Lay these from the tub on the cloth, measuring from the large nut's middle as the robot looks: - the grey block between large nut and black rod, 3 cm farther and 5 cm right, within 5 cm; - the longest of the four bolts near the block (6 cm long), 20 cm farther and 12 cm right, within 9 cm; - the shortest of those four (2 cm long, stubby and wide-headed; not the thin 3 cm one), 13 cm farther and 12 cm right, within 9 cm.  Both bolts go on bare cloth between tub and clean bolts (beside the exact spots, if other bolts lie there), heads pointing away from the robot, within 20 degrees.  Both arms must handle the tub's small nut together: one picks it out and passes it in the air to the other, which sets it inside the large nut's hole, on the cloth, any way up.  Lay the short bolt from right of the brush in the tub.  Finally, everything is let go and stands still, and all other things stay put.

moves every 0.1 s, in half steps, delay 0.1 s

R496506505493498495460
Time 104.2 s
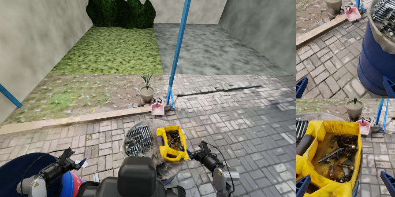C546 R591734346471558576594503533101e596726243 L386733329534557575591501458101e383726228

R491512512485498490460
R480524525470496480460e557406527
R469534534458492471460e570360554
R464550539445488460470
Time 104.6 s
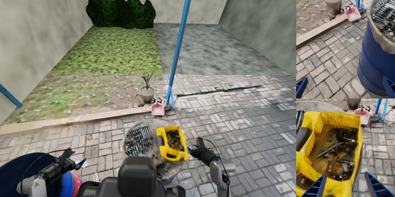C546 R587738350478575563594499535040e602709250 L386733329534557575591501458101e383726228

R462554547438488455486
R483530530449490462500e464204635
R499526523458496466500e398206636
R502530520471498473500e396300617
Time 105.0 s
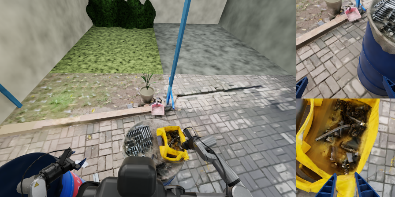C546 R580744358493594533590491543026e597668279 L386733329534557575591501458101e383726228

R486552531456496463500e353372674
R482562533446494457500
R470568540444488458500
R490580522457492465500
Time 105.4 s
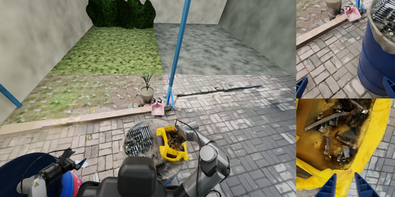C546 R577755365519598500584484552026e574654306 L386733329534557575591501458101e383726228

R500584516472494470500
R515580498482496476500
R516572496490496483500
R517552493493498488500e502546520
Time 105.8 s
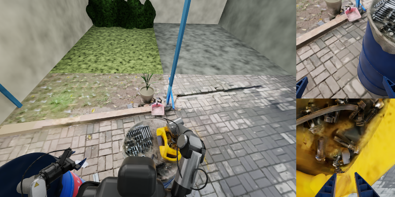C546 R579769366535593489579477557026e562665321 L386733329534557575591501458101e383726228

R512534493495500491500e512538509
R499518498
R499506498
hold
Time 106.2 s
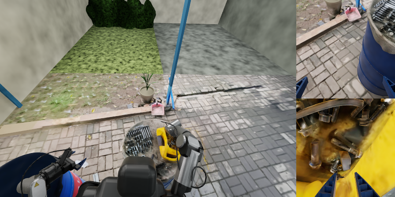C546 R580773365537592488579476557026e562670323 L386733329534557575591501458101e383726228

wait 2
R503508501
R505518501
R511530499
R512540498
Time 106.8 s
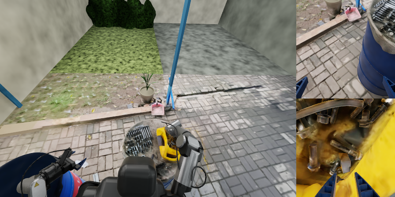C546 R581776365537592488579476557026e563672323 L386733329534557575591501458101e383726228

R513536495e523532501
R513528495e526528497
R504520495
R505514497
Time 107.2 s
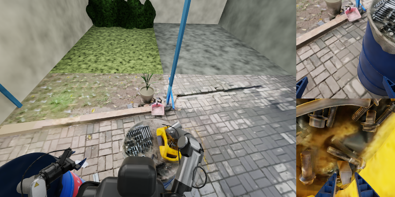C546 R583781364537592488579476557026e565676323 L386733329534557575591501458101e383726228

R503506501501500502474
R503502501500500500474
R500500500500500500483
R500502500500500500483
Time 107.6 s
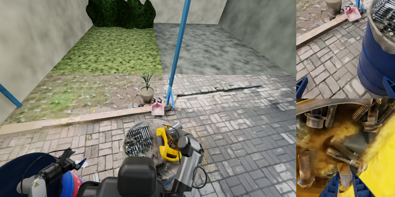C546 R583782364537592488579476557018e565676323 L386733329534557575591501458101e383726228

R500502500500500500483
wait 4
R498498501
R498494501
R492484502
R489472504
R482452508502496503490e515476487
R478436510501494506490e522468483
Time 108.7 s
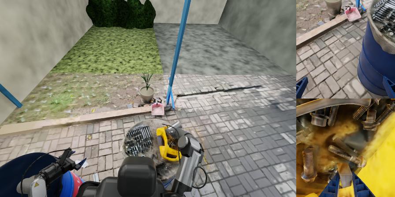C546 R581776365536592488578477558018e567672321 L386733329534557575591501458101e383726228

R467420512502488515490
R462408510502482520490
R447414505502474520490
R434428496502466520490
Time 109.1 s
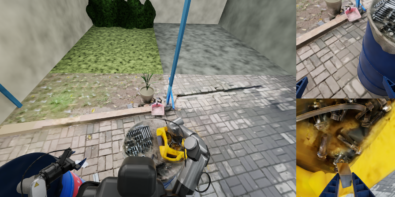C546 R574761366527596492573485567018e571665317 L386733329534557575591501458101e383726228

R413456481500456516490
R401476471500450512490
R389490462499446507490
R390492461499446505490
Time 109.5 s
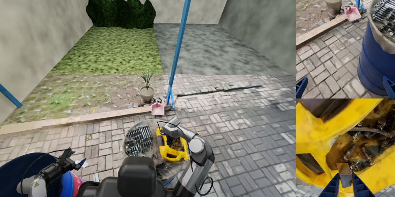C546 R555756360520598499547491588018e572658313 L386733329534557575591501458101e383726228

R387496459499444505490
R388496460500442504490
R387496459501442502490
R388496460503442501490
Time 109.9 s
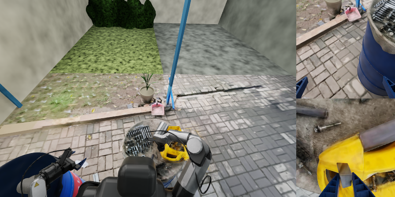C546 R533756352516599506510493599018e565655314 L386733329534557575591501458101e383726228

R389498459503442501490
R392500460502442499490
R412516472502450496490
R434532480506456494490e450522526
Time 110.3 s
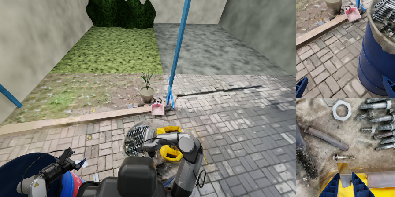C546 R512757345513598514471491595018e555654317 L386733329534557575591501458101e383726228

R468556493507468492490e461540532
R489574497506476490490
R507580505505484488490
R514578508506490490490
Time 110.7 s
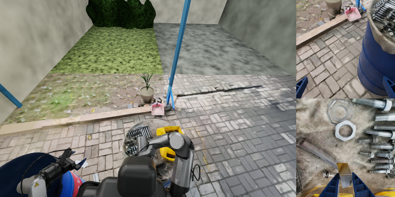C546 R508769346517596523453488587018e548663323 L386733329534557575591501458101e383726228

R510568506
R506558499497498499490
R506540503
R503530501
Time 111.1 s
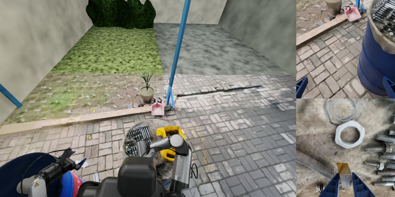C546 R510781348518595524450488586017e552679328 L386733329534557575591501458101e383726228

R501516502
R500510500
hold
hold
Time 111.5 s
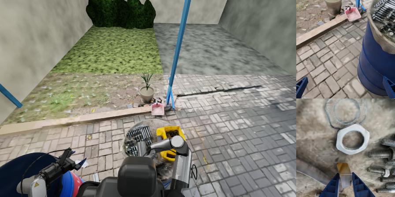C546 R510783348518595524450487586017e553685328 L386733329534557575591501458101e383726228

hold
hold
R502500499500500500514
R502500499500500500509
R502500499500500500507
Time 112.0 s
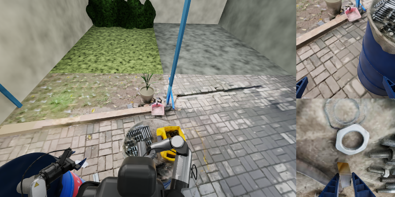C546 R510783348518595524450488586026e554685328 L386733329534557575591501458101e383726228

hold
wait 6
R499494498
R496486498
R493464492498500501500
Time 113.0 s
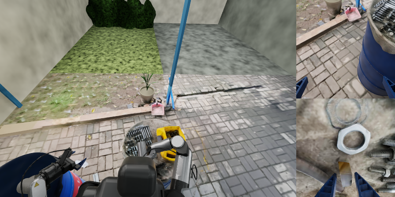C546 R510782347518595524450488586026e554682328 L386733329534557575591501458101e383726228

R488446491e494446494
R485420490496502505492e501426486
R486404487495506507492
R499404498493510511495
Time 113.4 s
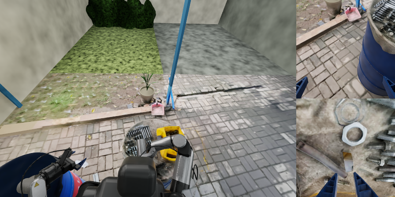C546 R508768344516597519453490588019e556673325 L386733329534557575591501458101e383726228

R516414504491510512500
R554442522493516508500e561452461
R579466533497518506500e565462456
R605484544497520502500
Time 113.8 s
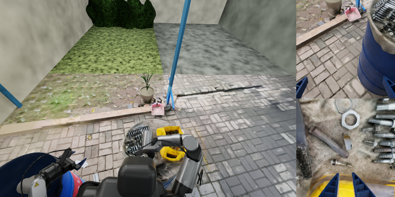C546 R518756346511599512462493592018e567666319 L386733329534557575591501458101e383726228

R614494546495522503500
R617500544495524503500
R619502543497522502500e550500462
R617502544496522500500e538498469
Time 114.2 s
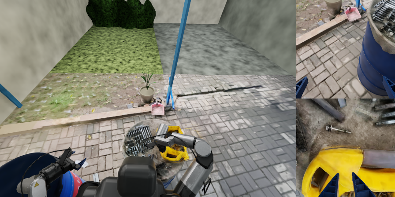C546 R540756355510599507475496597018e579665311 L386733329534557575591501458101e383726228

R618498546496524500500
R617498544497524502500
R619502543496524500500
R607514538496522500500
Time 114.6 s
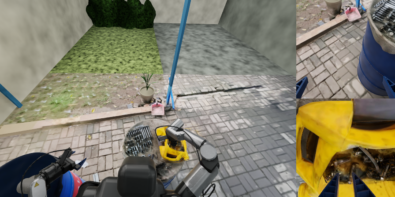C546 R564755365511599503490498599018e584667308 L386733329534557575591501458101e383726228

R595524533496520500500
R569548520495516496500e488518519
R549566513498512492500e483520523
R527574503500506491500
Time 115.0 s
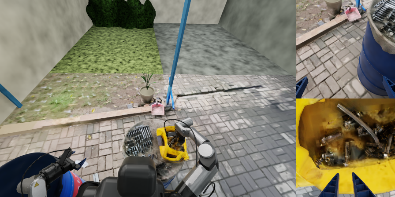C546 R579764370513599500501500600018e584672310 L386733329534557575591501458101e383726228

R517574497500506491500
R506556494497502495500
R502536496
R503516501
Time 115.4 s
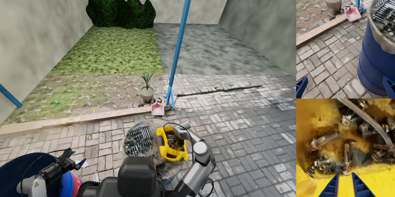C546 R581774370517599499504500600018e582676313 L386733329534557575591501458101e383726228

R502508499
hold
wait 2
R501504502500502500500
R504506502
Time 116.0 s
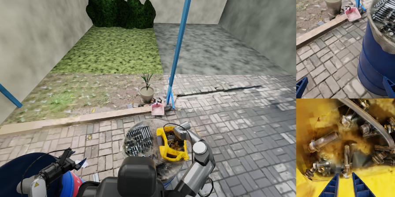C546 R581776370517599499504500600018e582677314 L386733329534557575591501458101e383726228

R503508501
R503510501
R503510501500502500500
R503510501
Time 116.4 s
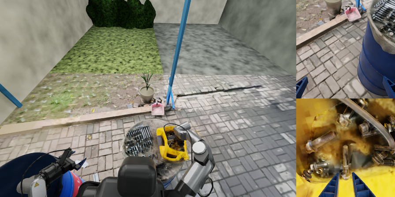C546 R582777370517599499505500600018e582678314 L386733329534557575591501458101e383726228

R503510501
R503506501
R500506500
R500508500
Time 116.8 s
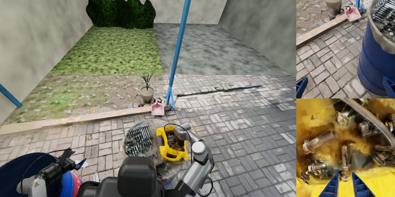C546 R582779371517599499505500600018e581679314 L386733329534557575591501458101e383726228

R500510500
R502510499
R500508500
R502508499
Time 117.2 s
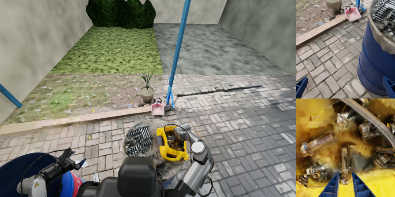C546 R583780371517599499506500600018e581679315 L386733329534557575591501458101e383726228

R502508499
R502510499
R503510501
R502506499
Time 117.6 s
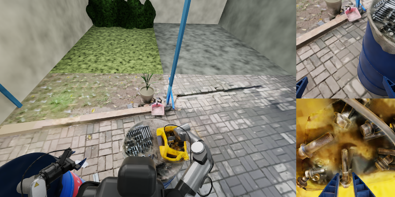C546 R583782371517599499505500600018e581680315 L386733329534557575591501458101e383726228

R502506499
R500508500
R500510500
R502510499
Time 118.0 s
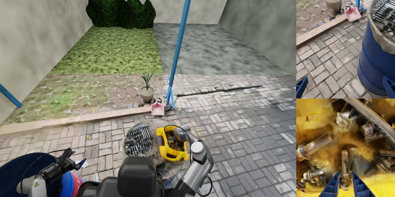C546 R583784371517599499505500600018e581681315 L386733329534557575591501458101e383726228

R502506499
R502506499
R501508502
R503510501
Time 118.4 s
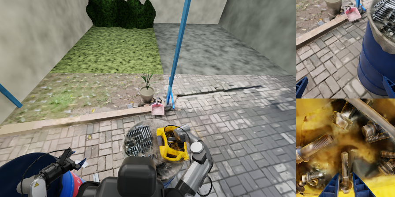C546 R583785371517599499505500600018e581682315 L386733329534557575591501458101e383726228

R502510499
R500500500
hold
R500500500
hold
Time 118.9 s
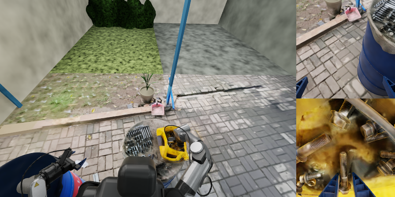C546 R584785371517599499505500600018e581682316 L386733329534557575591501458101e383726228

hold
R497500499500500500482
R497500499500500500482
R497500499500500500493
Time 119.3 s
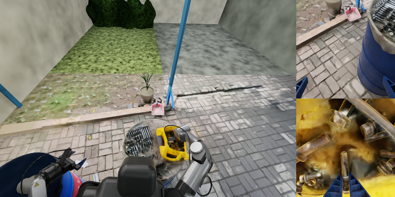C546 R584785371517599499506500600008e581682316 L386733329534557575591501458101e383726228

R497500499500500500493
R497500499500500500493
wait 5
R500496500
R500494500
R498480501
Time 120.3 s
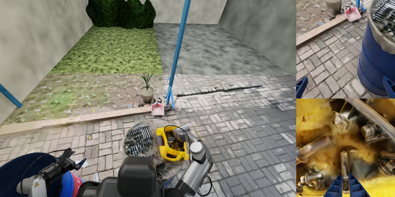C546 R583785371517599499505500600008e581681315 L386733329534557575591501458101e383726228

R497468502
R493444504501496502493
R490428503500494504493
R483406507501486506493
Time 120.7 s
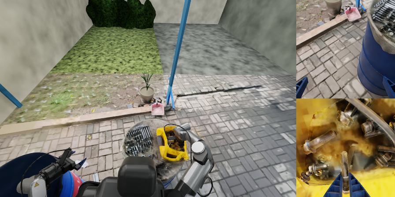C546 R582773370516599498501502600008e582676313 L386733329534557575591501458101e383726228

R476396507500478509493
R455408510499464507493
R439424510500454504493
R409454506500440500493
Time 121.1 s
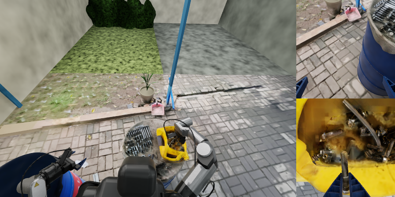C546 R574758371513599500478503598008e582670311 L386733329534557575591501458101e383726228

R391476507502434496493
R377492506501428495493
R375494507501426493493e446474526
R374496505500424491493e434476530
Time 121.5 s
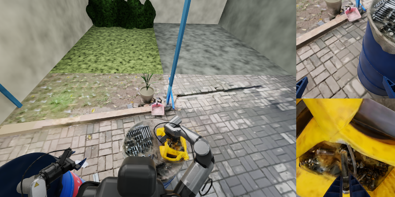C546 R551756372514599507434504575008e575666314 L386733329534557575591501458101e383726228

R377494503500424488493
R380498504499426487493
R379500506499426487493
R404518509502438483493
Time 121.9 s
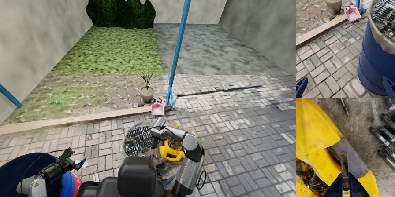C546 R527756372518597515405513529008e561664320 L386733329534557575591501458101e383726228

R429534513504448484493
R467560514506462483493
R498578517510476481493
R515586514506486483493
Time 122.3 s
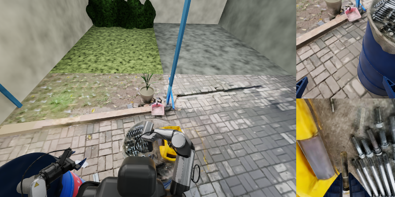C546 R518766376524593527403524503008e552671325 L386733329534557575591501458101e383726228

R517584513504488486493
R514574508501496495493
R511566503
R507546505
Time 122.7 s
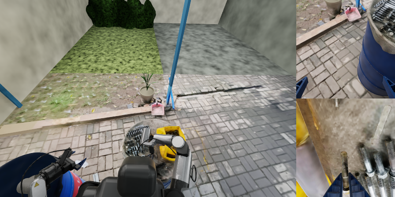C546 R522780380529590532405531497008e555689328 L386733329534557575591501458101e383726228

R507532505
R505518504
R502510503
R500502504
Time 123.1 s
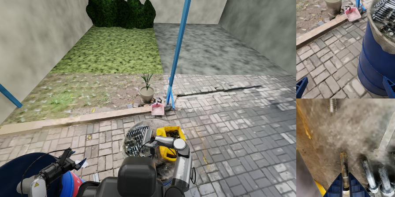C546 R523784380528591531405530498008e557696327 L386733329534557575591501458101e383726228

R499500505
R499500505
R499500505
R499500503
R499502503
hold
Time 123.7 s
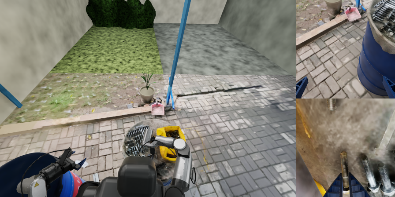C546 R523784380527591531404530498008e557696327 L386733329534557575591501458101e383726228

hold
R500500500500500500514
R500500500500500500507
hold
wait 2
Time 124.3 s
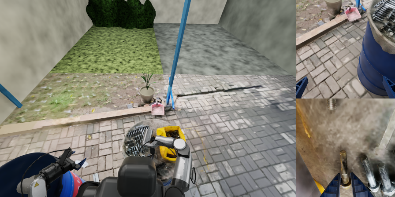C546 R523784380527591531404529498015e557696327 L386733329534557575591501458101e383726228

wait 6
R499492498
R495486496
R490464490501502502500
R484448484499504503500e492438502
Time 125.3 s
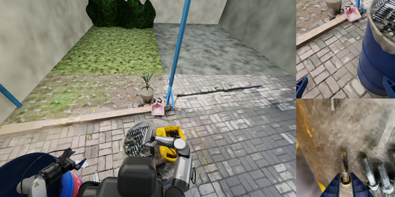C546 R522782379527591530404529498015e557692327 L386733329534557575591501458101e383726228

R478422482497512511500e494416501
R480400486498520513500
R492398486496534518500
R499406482495544524500
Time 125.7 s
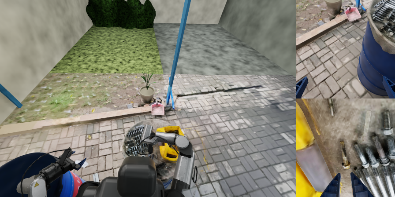C546 R519763373521595521403518517015e560679326 L386733329534557575591501458101e383726228

R531432485498558522500e528434477
R552454486501568518500e531436473
R583476487503576510500
R589492486502580508500
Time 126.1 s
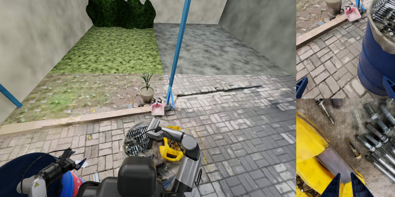C546 R528755371517598513418506557015e566671321 L386733329534557575591501458101e383726228

R593500482499580510500
R596502482499580510500e544478468
R599502483501582506500e535472469
R598496486501582502500
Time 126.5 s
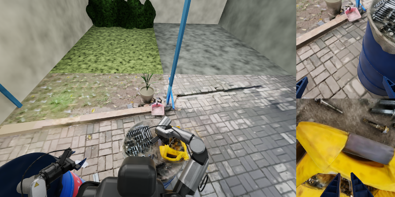C546 R546755367515599503464502593015e575668316 L386733329534557575591501458101e383726228

R592496484500582500500
R592500484498584497500
R591502483498584497500
R591502483498582497500e509490488
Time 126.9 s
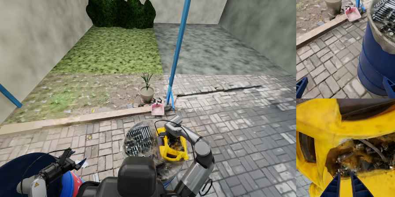C546 R564755364515599494524502597015e579667312 L386733329534557575591501458101e383726228

R583512480497576495500e501492495
R579516485497572490500
R557542483496558489500
R542564481492546486500
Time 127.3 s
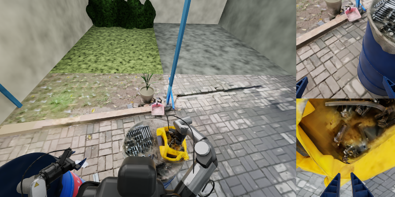C546 R579759360514598485569501573015e580669312 L386733329534557575591501458101e383726228

R525574479490532487500
R515574482490524487500
R508556486492516491500e471524526
R506538490494510494500e476514518
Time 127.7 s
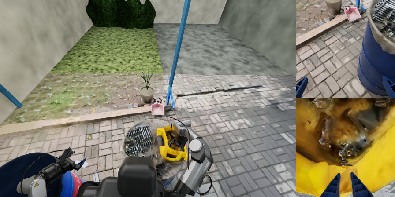C546 R582773357518595476581499558015e576675317 L386733329534557575591501458101e383726228

R508514498498504497500
R502504499
hold
hold
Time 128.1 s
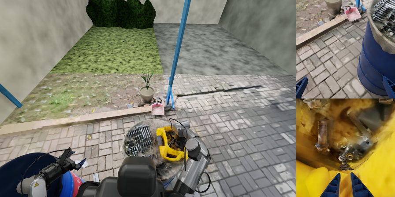C546 R583775357518595475582499557015e575676319 L386733329534557575591501458101e383726228

R503504498
R502508496499502498500
R501510495
R501510497
R501506497
R502506496501502497500
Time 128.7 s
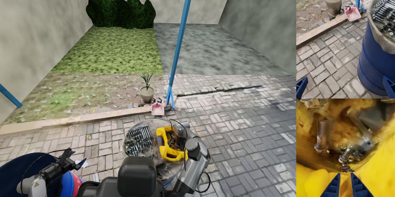C546 R583777356519595475583498556015e575677319 L386733329534557575591501458101e383726228

R502508496
R502510496
R502510496
R502508496
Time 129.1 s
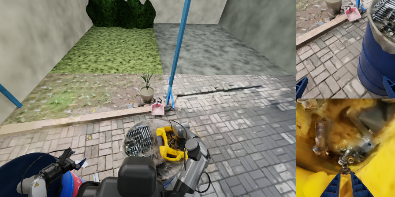C546 R583778356519595475583498556015e575677319 L386733329534557575591501458101e383726228

R502508496
R502508496
R502510496e491502505
R502510496e491502505
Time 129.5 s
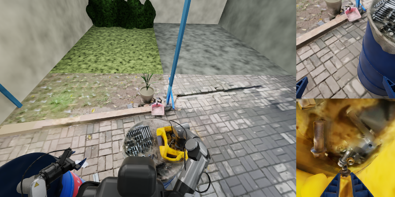C546 R584780355519595475583498556015e575678319 L386733329534557575591501458101e383726228

R503506498
R502506499
R501508497
R501510495
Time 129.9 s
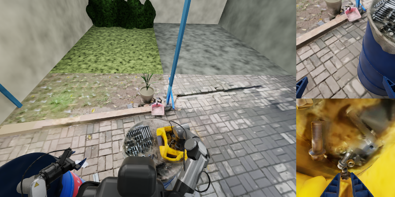C546 R584781355519595475583498556015e574678319 L386733329534557575591501458101e383726228

R501510495
R502508496
R502508496
R502510496
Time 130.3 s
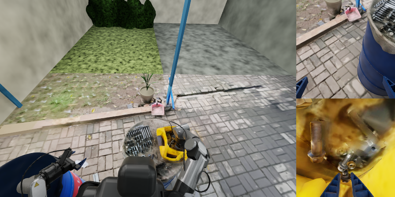C546 R584782355519595475583498556015e574679319 L386733329534557575591501458101e383726228

R500500500
R500500500
hold
hold
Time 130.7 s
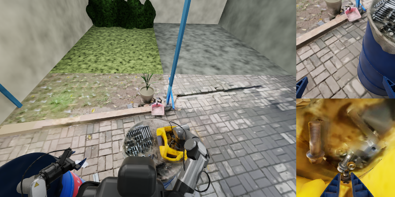C546 R584783354520595475583498556015e574679320 L386733329534557575591501458101e383726228

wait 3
R500504500
R502506499
R501508497
R501508497
R502508496
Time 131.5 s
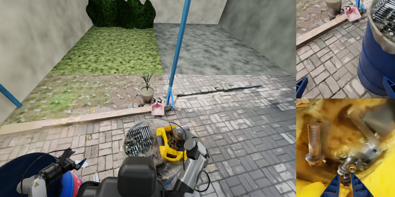C546 R584784354519595475583498556015e574680320 L386733329534557575591501458101e383726228

R502508496
R502508496
R502506496
R501504495
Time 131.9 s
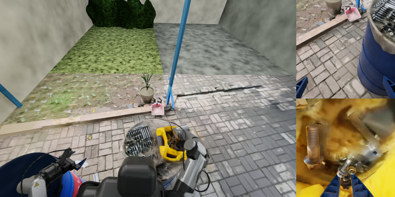C546 R584785355519595476583497556015e574680320 L386733329534557575591501458101e383726228

R501502495
R501502495
R501500495
R501500495
R501500495
R501500495
R501502495
R501502495
R501502497
R501502497
R501502497500500500485
R501502497500500500485
R501502497500500500493
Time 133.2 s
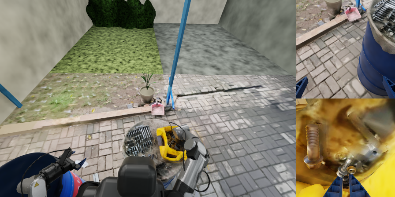C546 R584785355519595476583497556008e574680320 L386733329534557575591501458101e383726228

R501502497500500500493
R501502497500500500493
R502502496
R502502496
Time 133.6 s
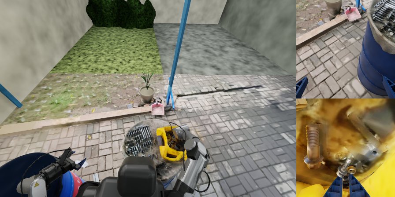C546 R584785355519595476583497556008e574680319 L386733329534557575591501458101e383726228

R501502497
R501502497
R501502497
R501502497
R501502497
R501502497
R501500497
R501496497
R498484501
R496474505
R491452512501496502493
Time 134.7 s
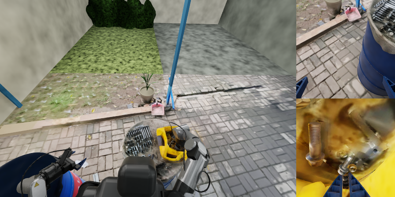C546 R584781355519595476582498556008e575677318 L386733329534557575591501458101e383726228

R490436515500492504493
R485416522506480510493
R481404527509472516493
R470408524510460517493
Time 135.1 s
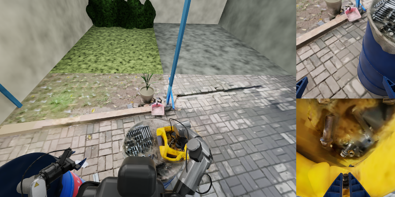C546 R582767357516596479575502567008e577671315 L386733329534557575591501458101e383726228

R460422518510450517493
R443448509507438517493
R434470505508430514493
R424486500507426512493
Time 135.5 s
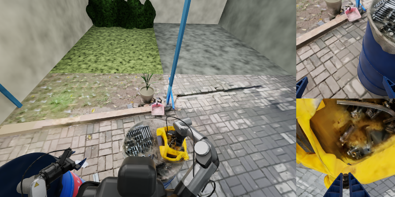C546 R572757359512599490539505592008e580663309 L386733329534557575591501458101e383726228

R422492496506424510493e498476488
R420496497506422510493e495480491
R424496495505424509493
R422496496506424506493
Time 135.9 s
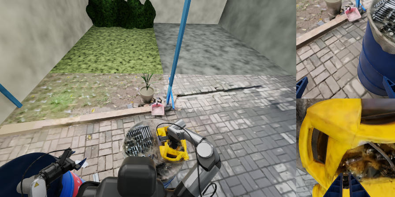C546 R556756357508600498483503599008e580659307 L386733329534557575591501458101e383726228

R422496496507424505493
R422496496508422502493
R424496495511422499493
R421496494510422497493
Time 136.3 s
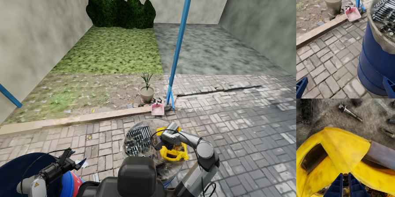C546 R539756356505599509428498569008e578658308 L386733329534557575591501458101e383726228

R421496494510422497493
R425500497511426499493
R429504497510428497493
R445526501511438496493
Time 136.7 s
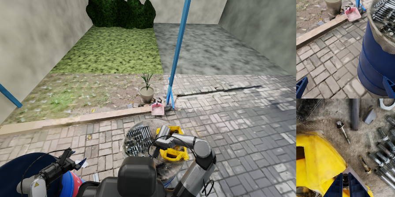C546 R525757356501598518403497522008e574658311 L386733329534557575591501458101e383726228

R457544506511448496493
R479568507511462496493
R491582512513472495493
R500586509509480495493
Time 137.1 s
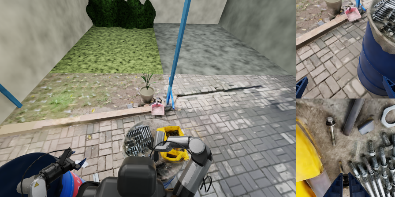C546 R521770359498596528400499496008e571663316 L386733329534557575591501458101e383726228

R499580510507484496493
R501566513503492498493
R500556509
R500538512e502540512
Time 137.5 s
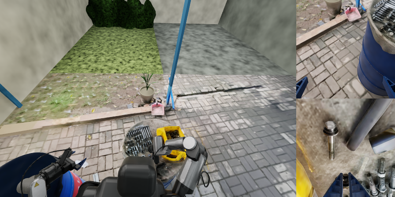C546 R521782361498595530401501490008e569670320 L386733329534557575591501458101e383726228

R500528509e505536509
R497514506
R499508505
R496504505
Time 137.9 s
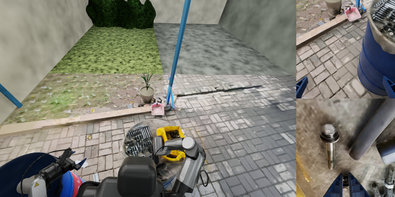C546 R521785362498595530400501490008e569675321 L386733329534557575591501458101e383726228

R498502501
hold
hold
R499502498500500500514
R499502498500500500510
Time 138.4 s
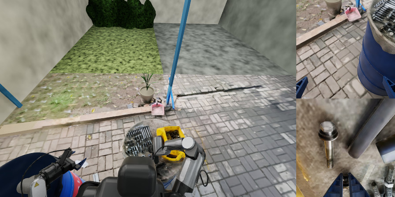C546 R521786363498595530400501490010e568675322 L386733329534557575591501458101e383726228

R499502498500500500506
hold
hold
hold
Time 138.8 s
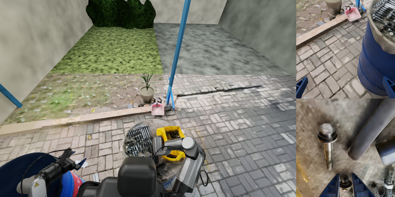C546 R521786362498595530400501490017e569674321 L386733329534557575591501458101e383726228

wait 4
R500492500
R501484497
R501462493
R499444489498502501500
R497418486495506503500
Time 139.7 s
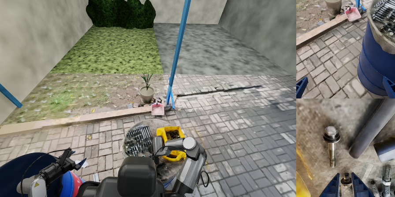C546 R521778359499596527400501492017e571669318 L386733329534557575591501458101e383726228

R498400485493510504500
R505396481491522505500
R511400475488532507500
R529426463486548508500
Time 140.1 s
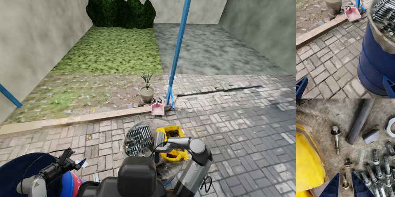C546 R523762353500598518400498507017e575661312 L386733329534557575591501458101e383726228

R544450452489560509500
R560476436489570509500
R569490431489576509500
R573498426488578507500
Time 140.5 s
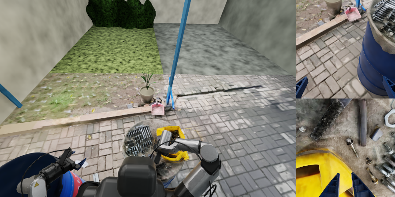C546 R535756341501600509417495555017e584658302 L386733329534557575591501458101e383726228

R571498427488580507500
R560508436490572503500
R552520445492564502500
R537546463495546503500
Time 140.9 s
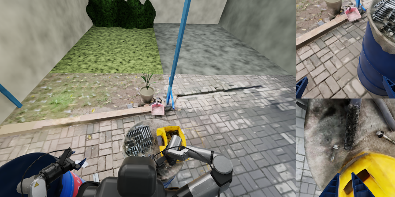C546 R548758327501600502457499590017e593661292 L386733329534557575591501458101e383726228

R524566477497534502500
R512576484496522500500
R503576489496514500500
R501554495498508501500
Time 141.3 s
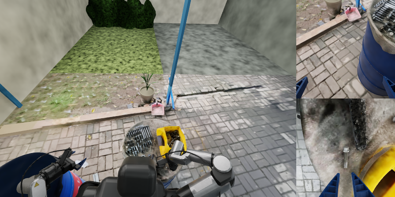C546 R550772325500600500474500597017e595664293 L386733329534557575591501458101e383726228

R502536496498506501500
R500516500
R501506502
hold
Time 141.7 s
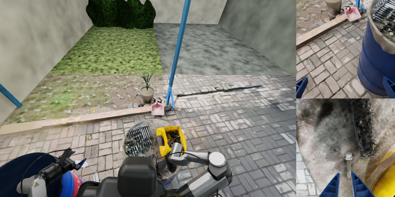C546 R551776324499600499477501597017e594666296 L386733329534557575591501458101e383726228

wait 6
R499508503
R499516505
R499530503499502498500
R501540502
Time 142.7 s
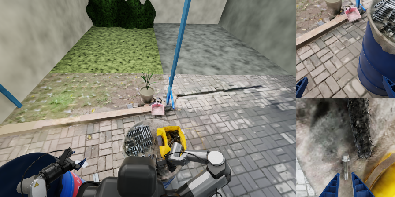C546 R550780325500600500477500597017e593667298 L386733329534557575591501458101e383726228

R501536497
R502528496
R501520497
R501514497
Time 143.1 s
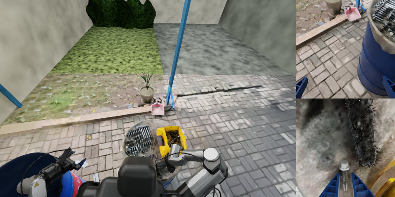C546 R550786325500600500477500597017e591669302 L386733329534557575591501458101e383726228

R502506499500502500483
R502504499500502500484
R502498496500502500494
R501498497500500500494
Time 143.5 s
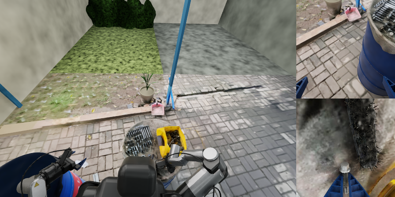C546 R550786325500600500478500598007e591670302 L386733329534557575591501458101e383726228

R501498497500500500494
hold
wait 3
R500492500
R500484500
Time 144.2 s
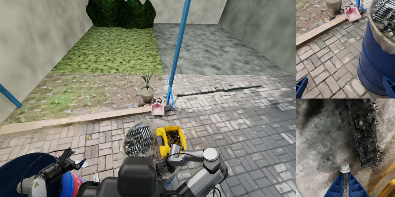C546 R551785325500600500478500598007e592669301 L386733329534557575591501458101e383726228

R498464501
R497446502
R495422507
R495404507503502501494
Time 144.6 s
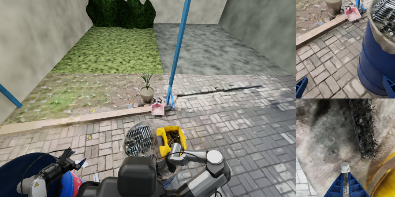C546 R551775324501600498478502598007e594666296 L386733329534557575591501458101e383726228

R502402520
R508406530504502502494
R525430557503506501494
R536450576503508501494
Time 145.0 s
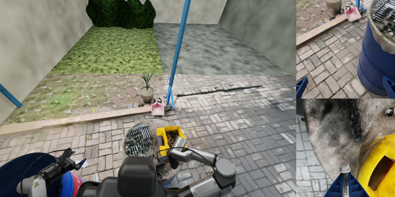C546 R555757331500600498481502598007e595662290 L386733329534557575591501458101e383726228

R550476591503510501494
R557492604503510501494
R562500605500512500494
R564502604500512500494
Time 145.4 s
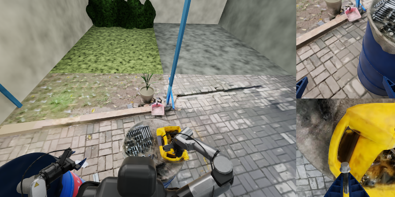C546 R565755348499600499486500599007e593662294 L386733329534557575591501458101e383726228

R562504601500510500494
R561504599500510500494
R549520582499510498494
R539538568501510497494
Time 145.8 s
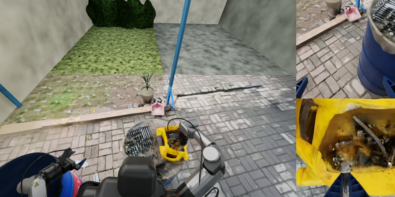C546 R577756368500600500492500600007e586666305 L386733329534557575591501458101e383726228

R522564538
R512580521500504500494
R502586503
R500584500
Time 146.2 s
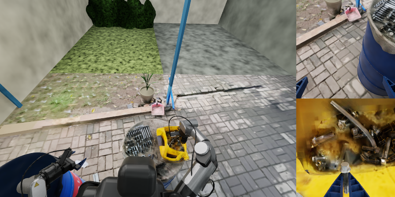C546 R580770374500600500496500600007e582674312 L386733329534557575591501458101e383726228

R499570498
R500560496
R499542498
R497532499
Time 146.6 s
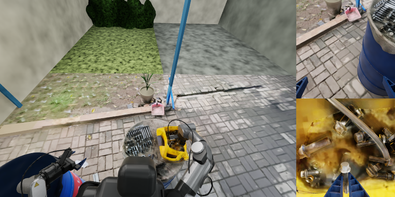C546 R580783373501600500496500600007e581681315 L386733329534557575591501458101e383726228

R497518502
R497510502
R498504504
R497502502
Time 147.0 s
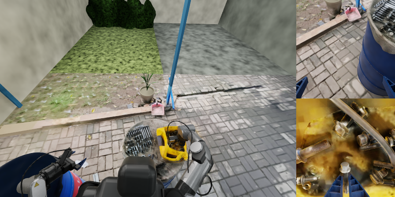C546 R580784373501600499496501600007e581682316 L386733329534557575591501458101e383726228

R497500502
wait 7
R500500500500502500514
R500500500500502500510
R500500500500500500506
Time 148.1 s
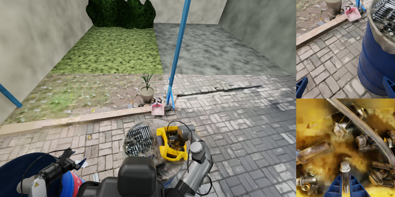C546 R580784373500600500496500600016e581682316 L386733329534557575591501458101e383726228

hold
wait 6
R500492500
R500484500
R501468495499504498500
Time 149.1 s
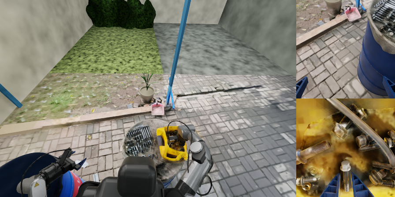C546 R580783373500600499496501600016e581681315 L386733329534557575591501458101e383726228

R501456490498508497500
R508458474492518486500
R513466458488528479500
R513482446485532474500
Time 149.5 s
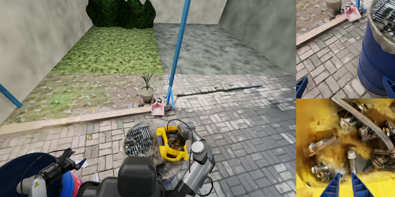C546 R582775367510599492514506599016e580676315 L386733329534557575591501458101e383726228

R514492444484534472500
R510498457488524479500
R507498473492514486500
R504500486496506493500
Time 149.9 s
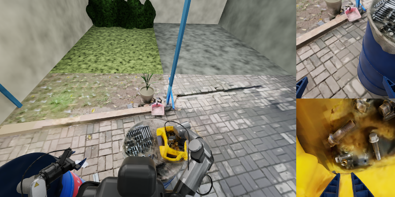C546 R584775359520596483530511595016e577673316 L386733329534557575591501458101e383726228

R501500497
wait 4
R503504498
R503508498
R503510498
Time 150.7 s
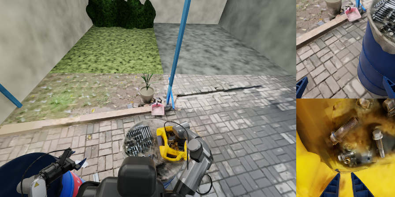C546 R584775359521596482530511595016e577674317 L386733329534557575591501458101e383726228

R503510498
R503510498
R503510498
R503512498
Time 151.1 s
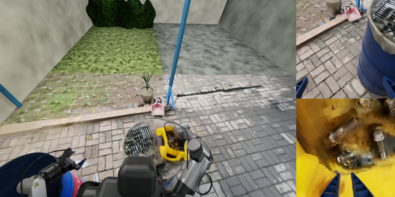C546 R584777359521596482531511595016e577674317 L386733329534557575591501458101e383726228

R503512498
R503510498
R503510498
R503512498
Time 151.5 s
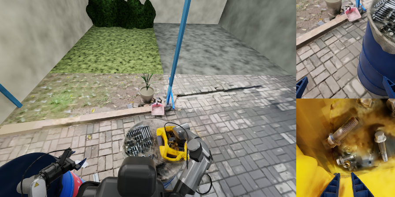C546 R585779359521596482531511595016e577675317 L386733329534557575591501458101e383726228

R505512497
R505510497
R503510498
R503512498
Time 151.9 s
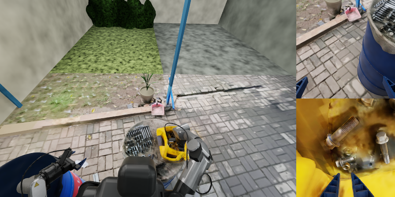C546 R585781358521596482531511595016e577677317 L386733329534557575591501458101e383726228

R502512496
R502510496
R502510496
R502512496
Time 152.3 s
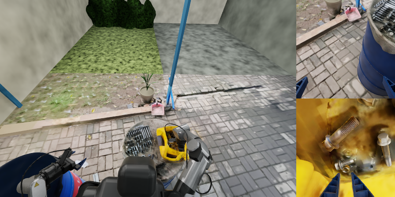C546 R586782358521596482530511595016e577677318 L386733329534557575591501458101e383726228

R504512495
R501510497
R499508498
R497506502
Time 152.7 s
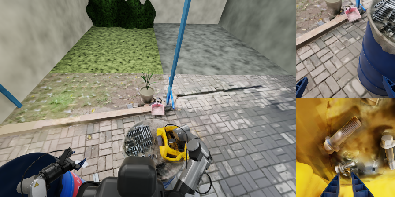C546 R586784358521596482530511595016e577678318 L386733329534557575591501458101e383726228

R497504502
R496504500
R497502499
hold
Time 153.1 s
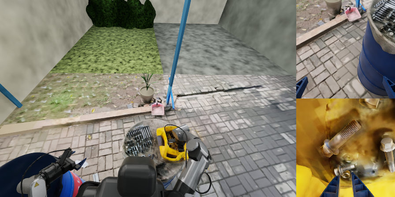C546 R585785358522596482531511595016e576679318 L386733329534557575591501458101e383726228

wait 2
R497502499
R497504499
hold
R498502501500500500484
R498502501500500500485
R499502498500500500491
R499502498501500502491
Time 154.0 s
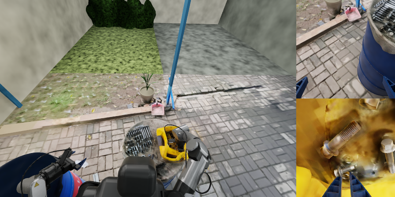C546 R585785358522596482531511595010e576679318 L386733329534557575591501458101e383726228

R499502498501500502491
R499500498
R499500498
R499502498
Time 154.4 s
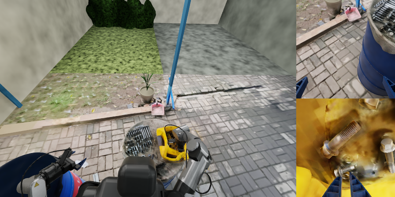C546 R585785358521596482531510595010e577678318 L386733329534557574591501458101e382725228

R500502500
R498498501500500500507 L510500501496502498495
R497496499 L521502504494504494495
R497484499 L546504508486508487494e471450498
R496476500 L565506514478512482494e458430503
R492458507 L580512512472516479494
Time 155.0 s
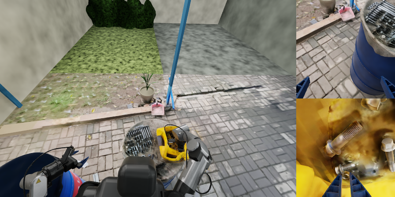C546 R585782358521596482531511595010e577677317 L394733331543560568588489454094e378719230

R488446507 L591510515470516476494
R480424514 L596508519469518474494e449438559
R474410515 L596508519469518474494e451436567
R459408517505500509500 L592512517467516475494
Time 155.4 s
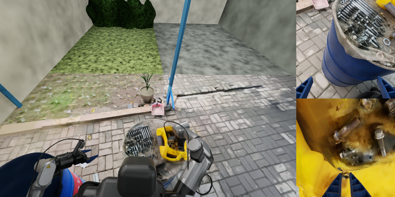C546 R581768359521596481531511594010e577670315 L413735334561563548578463450085e368708241

R449412511507500517500 L595508517470518476494
R432428497513500532500 L595506517469518474494
R418444489519502545500 L593506518469516474494
R407460477524504558500 L592506519469516474494
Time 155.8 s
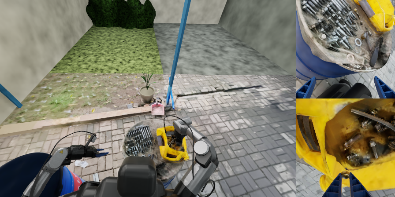C546 R568754359500599489530510595010e583664306 L433736338578557526562438452077e363700259

R397468473526502566500e577498408 L593506518470518476494
R396472467524502567500e571514407 L594506520470518476494
R401472467525504564500 L594504520470518476494
R400474465524504567500 L597502521471518473494
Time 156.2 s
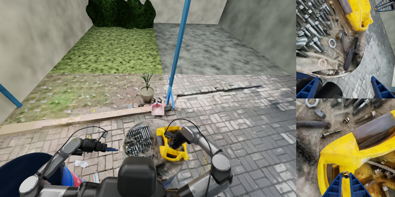C546 R546748354454588508527505596010e596665290 L452737341589545504544418463069e365702280

R401476464524506567500 L600500522471518473494
R403478463521506566500 L599502520471518473494
R409480462519504561500 L599502520471518473494
R447494475509504536500 L558500513482510485494
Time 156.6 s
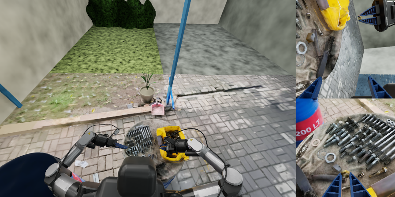C546 R524741348419554523528500596010e603671279 L471738345595526485522405478061e377718298

R453496478507504533500 L558500513482510485494
R440484479514502540500 L576502517475512477494
R458498478507502528500 L560502508481510483494
R474504483501502518500 L552500507486508487494e550512536
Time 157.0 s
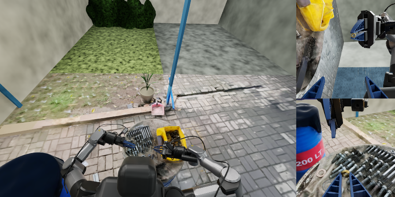C546 R515739344410533528530499596010e604675279 L483738347596512476510401490053e390726308

R475496489504502516500 L566500511482510485494e566514543
R481498490501500511500 L573504500484510488494
R493502495 L564502496491506492494
L552500491495502496494
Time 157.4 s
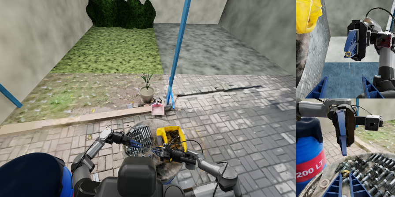C546 R512739343408525529530500595010e604677280 L496738348595501470501400499045e400729314

L549500486499502498494
L542500485500502500494
L538500485500500500494
L526500490500500500494
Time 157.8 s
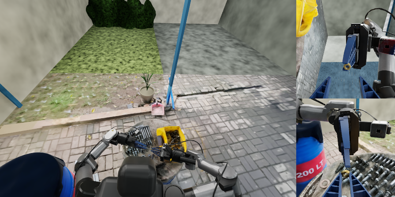C546 R512739343408525529530500595010e604677280 L505738346595500470500400500035e404731315

L516500491500502500494
L507502496498500501494e499492505
L504500500
hold
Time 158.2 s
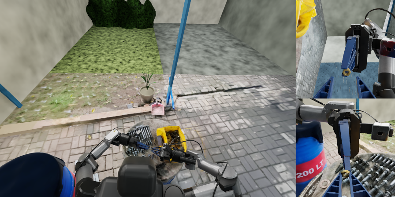C546 R512739343408525529530500595010e604677280 L507738345595500470500400501029e405731315

hold
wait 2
L504500495
L511500491
L516500488
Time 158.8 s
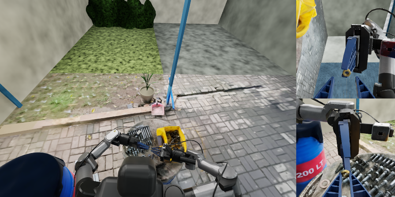C546 R512739343408525529530500595010e604677280 L508738344595500470500400500029e405731315

L522502485
L521502488
L517502490
L513500495
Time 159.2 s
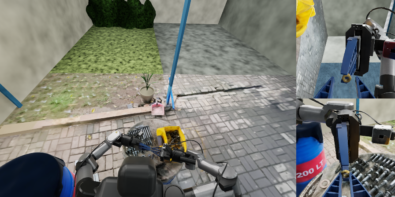C546 R512739343408525529530500595010e604677280 L512738343595500470500400500029e406732315

L510500494
L505500497500502500472
L502500499500502500472
L500502500500500500485
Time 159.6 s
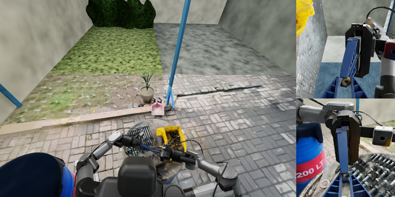C546 R512739343408525529530500595010e604677280 L513738342595500469500400500011e406732315

L500502500500500500490
L500502500500500500490
L500502500500500500490
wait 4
R500498500500500500515
R500498500500500500515
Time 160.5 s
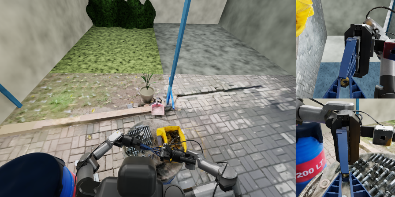C546 R512739343408525529530500595019e604677280 L513738342595500469500400500011e406732315

R500500500500500500510
hold
hold
hold
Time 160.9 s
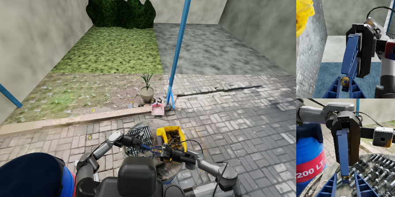C546 R512739343408525529530500595025e605677280 L513738342595500469500400500011e406732315

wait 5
R511500496 L496500500
R521500493 L490500503
R546502488 L481502506502500503490
R564504482 L474504510504500507490
R584504478 L473512509513506518490
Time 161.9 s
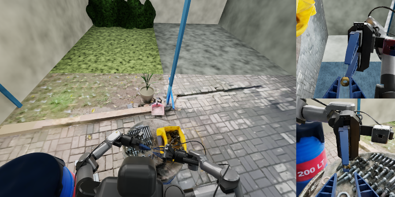C546 R521738340407525528529499596025e605675274 L509740343595505468505400498011e404728317

R593504473 L473520506521510529490
R588504477 L480530505529514543490
R578504479 L485536497535516554490
R554504485 L488534495540520558490
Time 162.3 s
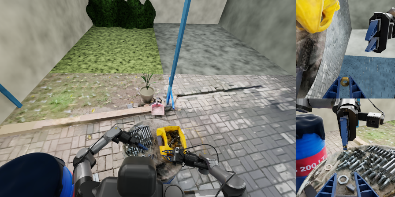C546 R536738335407525529529499596025e606674268 L505746344586536464531407480011e403718322

R536506491 L487536498540520558490
R518502495 L487536498540520558490
R508502498 L486538499540520558490
L487538498540520558490
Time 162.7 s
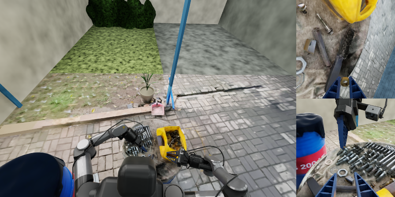C546 R540739334408525529530499595025e606674266 L502754344557576471560436452011e410701329

L487538498538520559490
L487538498538522559490
L488538500537520557490
L492548498530516545490e589452502
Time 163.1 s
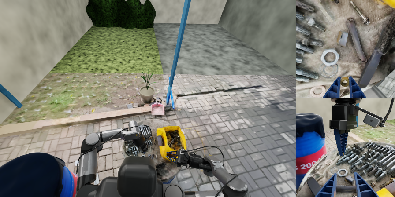C546 R540739334408525529530500595025e606674266 L499763344517598489570480432011e425690333

L493558499524514535490e577468498
L491562500515508522490
L497562499506504510490
L498548501
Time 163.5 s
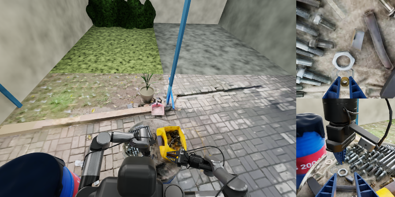C546 R540739334408525529530500595025e606674266 L498775344500600500567500426011e437686333

L499534498
L501516502e504492500
L500506500e503486498
hold
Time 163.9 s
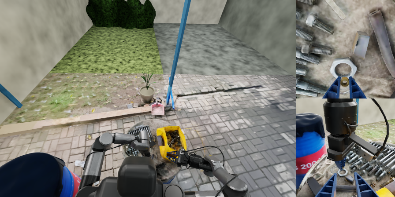C546 R540739334408525529530500595025e606674266 L497779343499600500567500426011e439688333

hold
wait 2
L500506500
L500512500
L499522498
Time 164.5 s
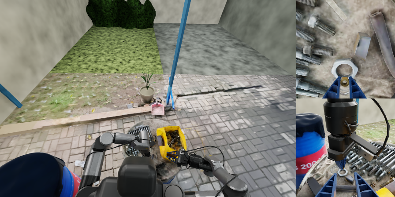C546 R540739334408525529530500595025e606674266 L498780344500600500567500426011e439688333

L497528499
L497524499
L498518501
L500512500
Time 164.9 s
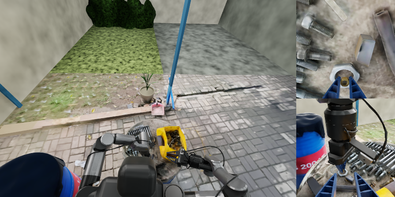C546 R540739334408525529530500595025e606674266 L497784344500600500567500426011e440690333

L500510500e504494500
L500506500e504492500
hold
hold
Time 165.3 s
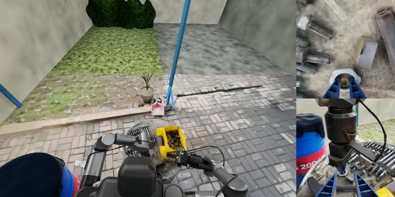C546 R540739334408525529530500595025e606674266 L497785343499600500567500426011e440689333

hold
L500500500500500500514
L500500500500500500505
hold
hold
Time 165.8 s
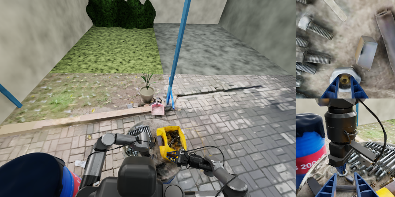C546 R540739334408525529530500595025e606674266 L497785343499600500567500426015e440689333

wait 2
L500496500
L500492500
L498476501
L497462499
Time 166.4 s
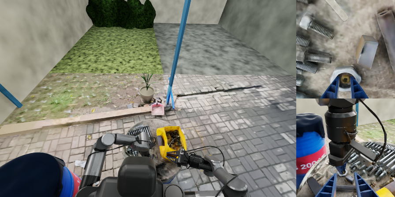C546 R540739334408525529530500595025e606674266 L497783343499600500567500426015e439687333

L494442501
L488428500
L487422501
L484424500
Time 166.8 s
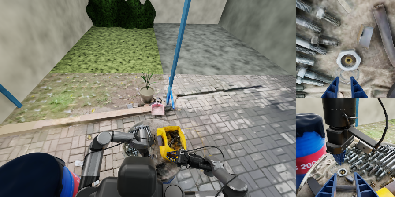C546 R540739334408525529530500595025e606674266 L494771343499600499568500426015e436681333

L488444500
L493464499e491462492
L497484499e499472494
L498492504
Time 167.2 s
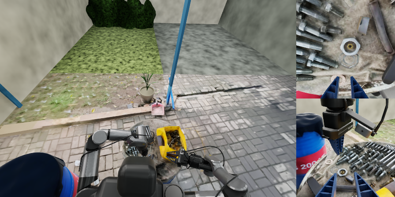C546 R540739334408525529530500595025e606674266 L492763343499600500567500426015e433675331

hold
hold
hold
hold
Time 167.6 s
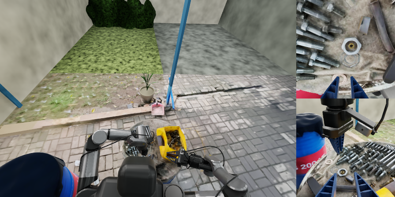C546 R540739334408525529530500595025e606674266 L492763343499600500567500426015e433674331

hold
hold
hold
hold
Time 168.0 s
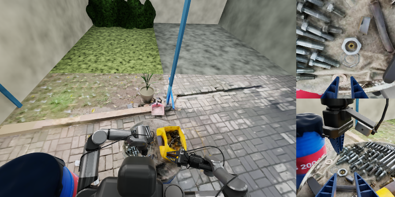C546 R540739334408525529530500595025e606674266 L492763343499600500567500426015e433674331

hold
hold
hold
hold
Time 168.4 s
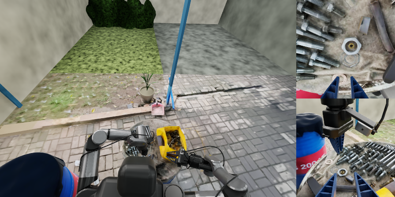C546 R540739334408525529530500595025e606674266 L492763343499600500567500426015e433674331

hold
hold
hold
hold
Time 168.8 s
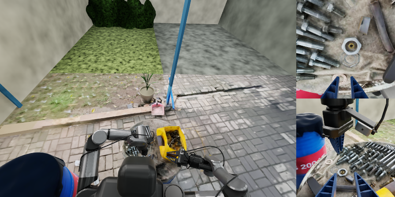C546 R540739334408525529530500595025e606674266 L492763343499600500567500426015e433674331

done
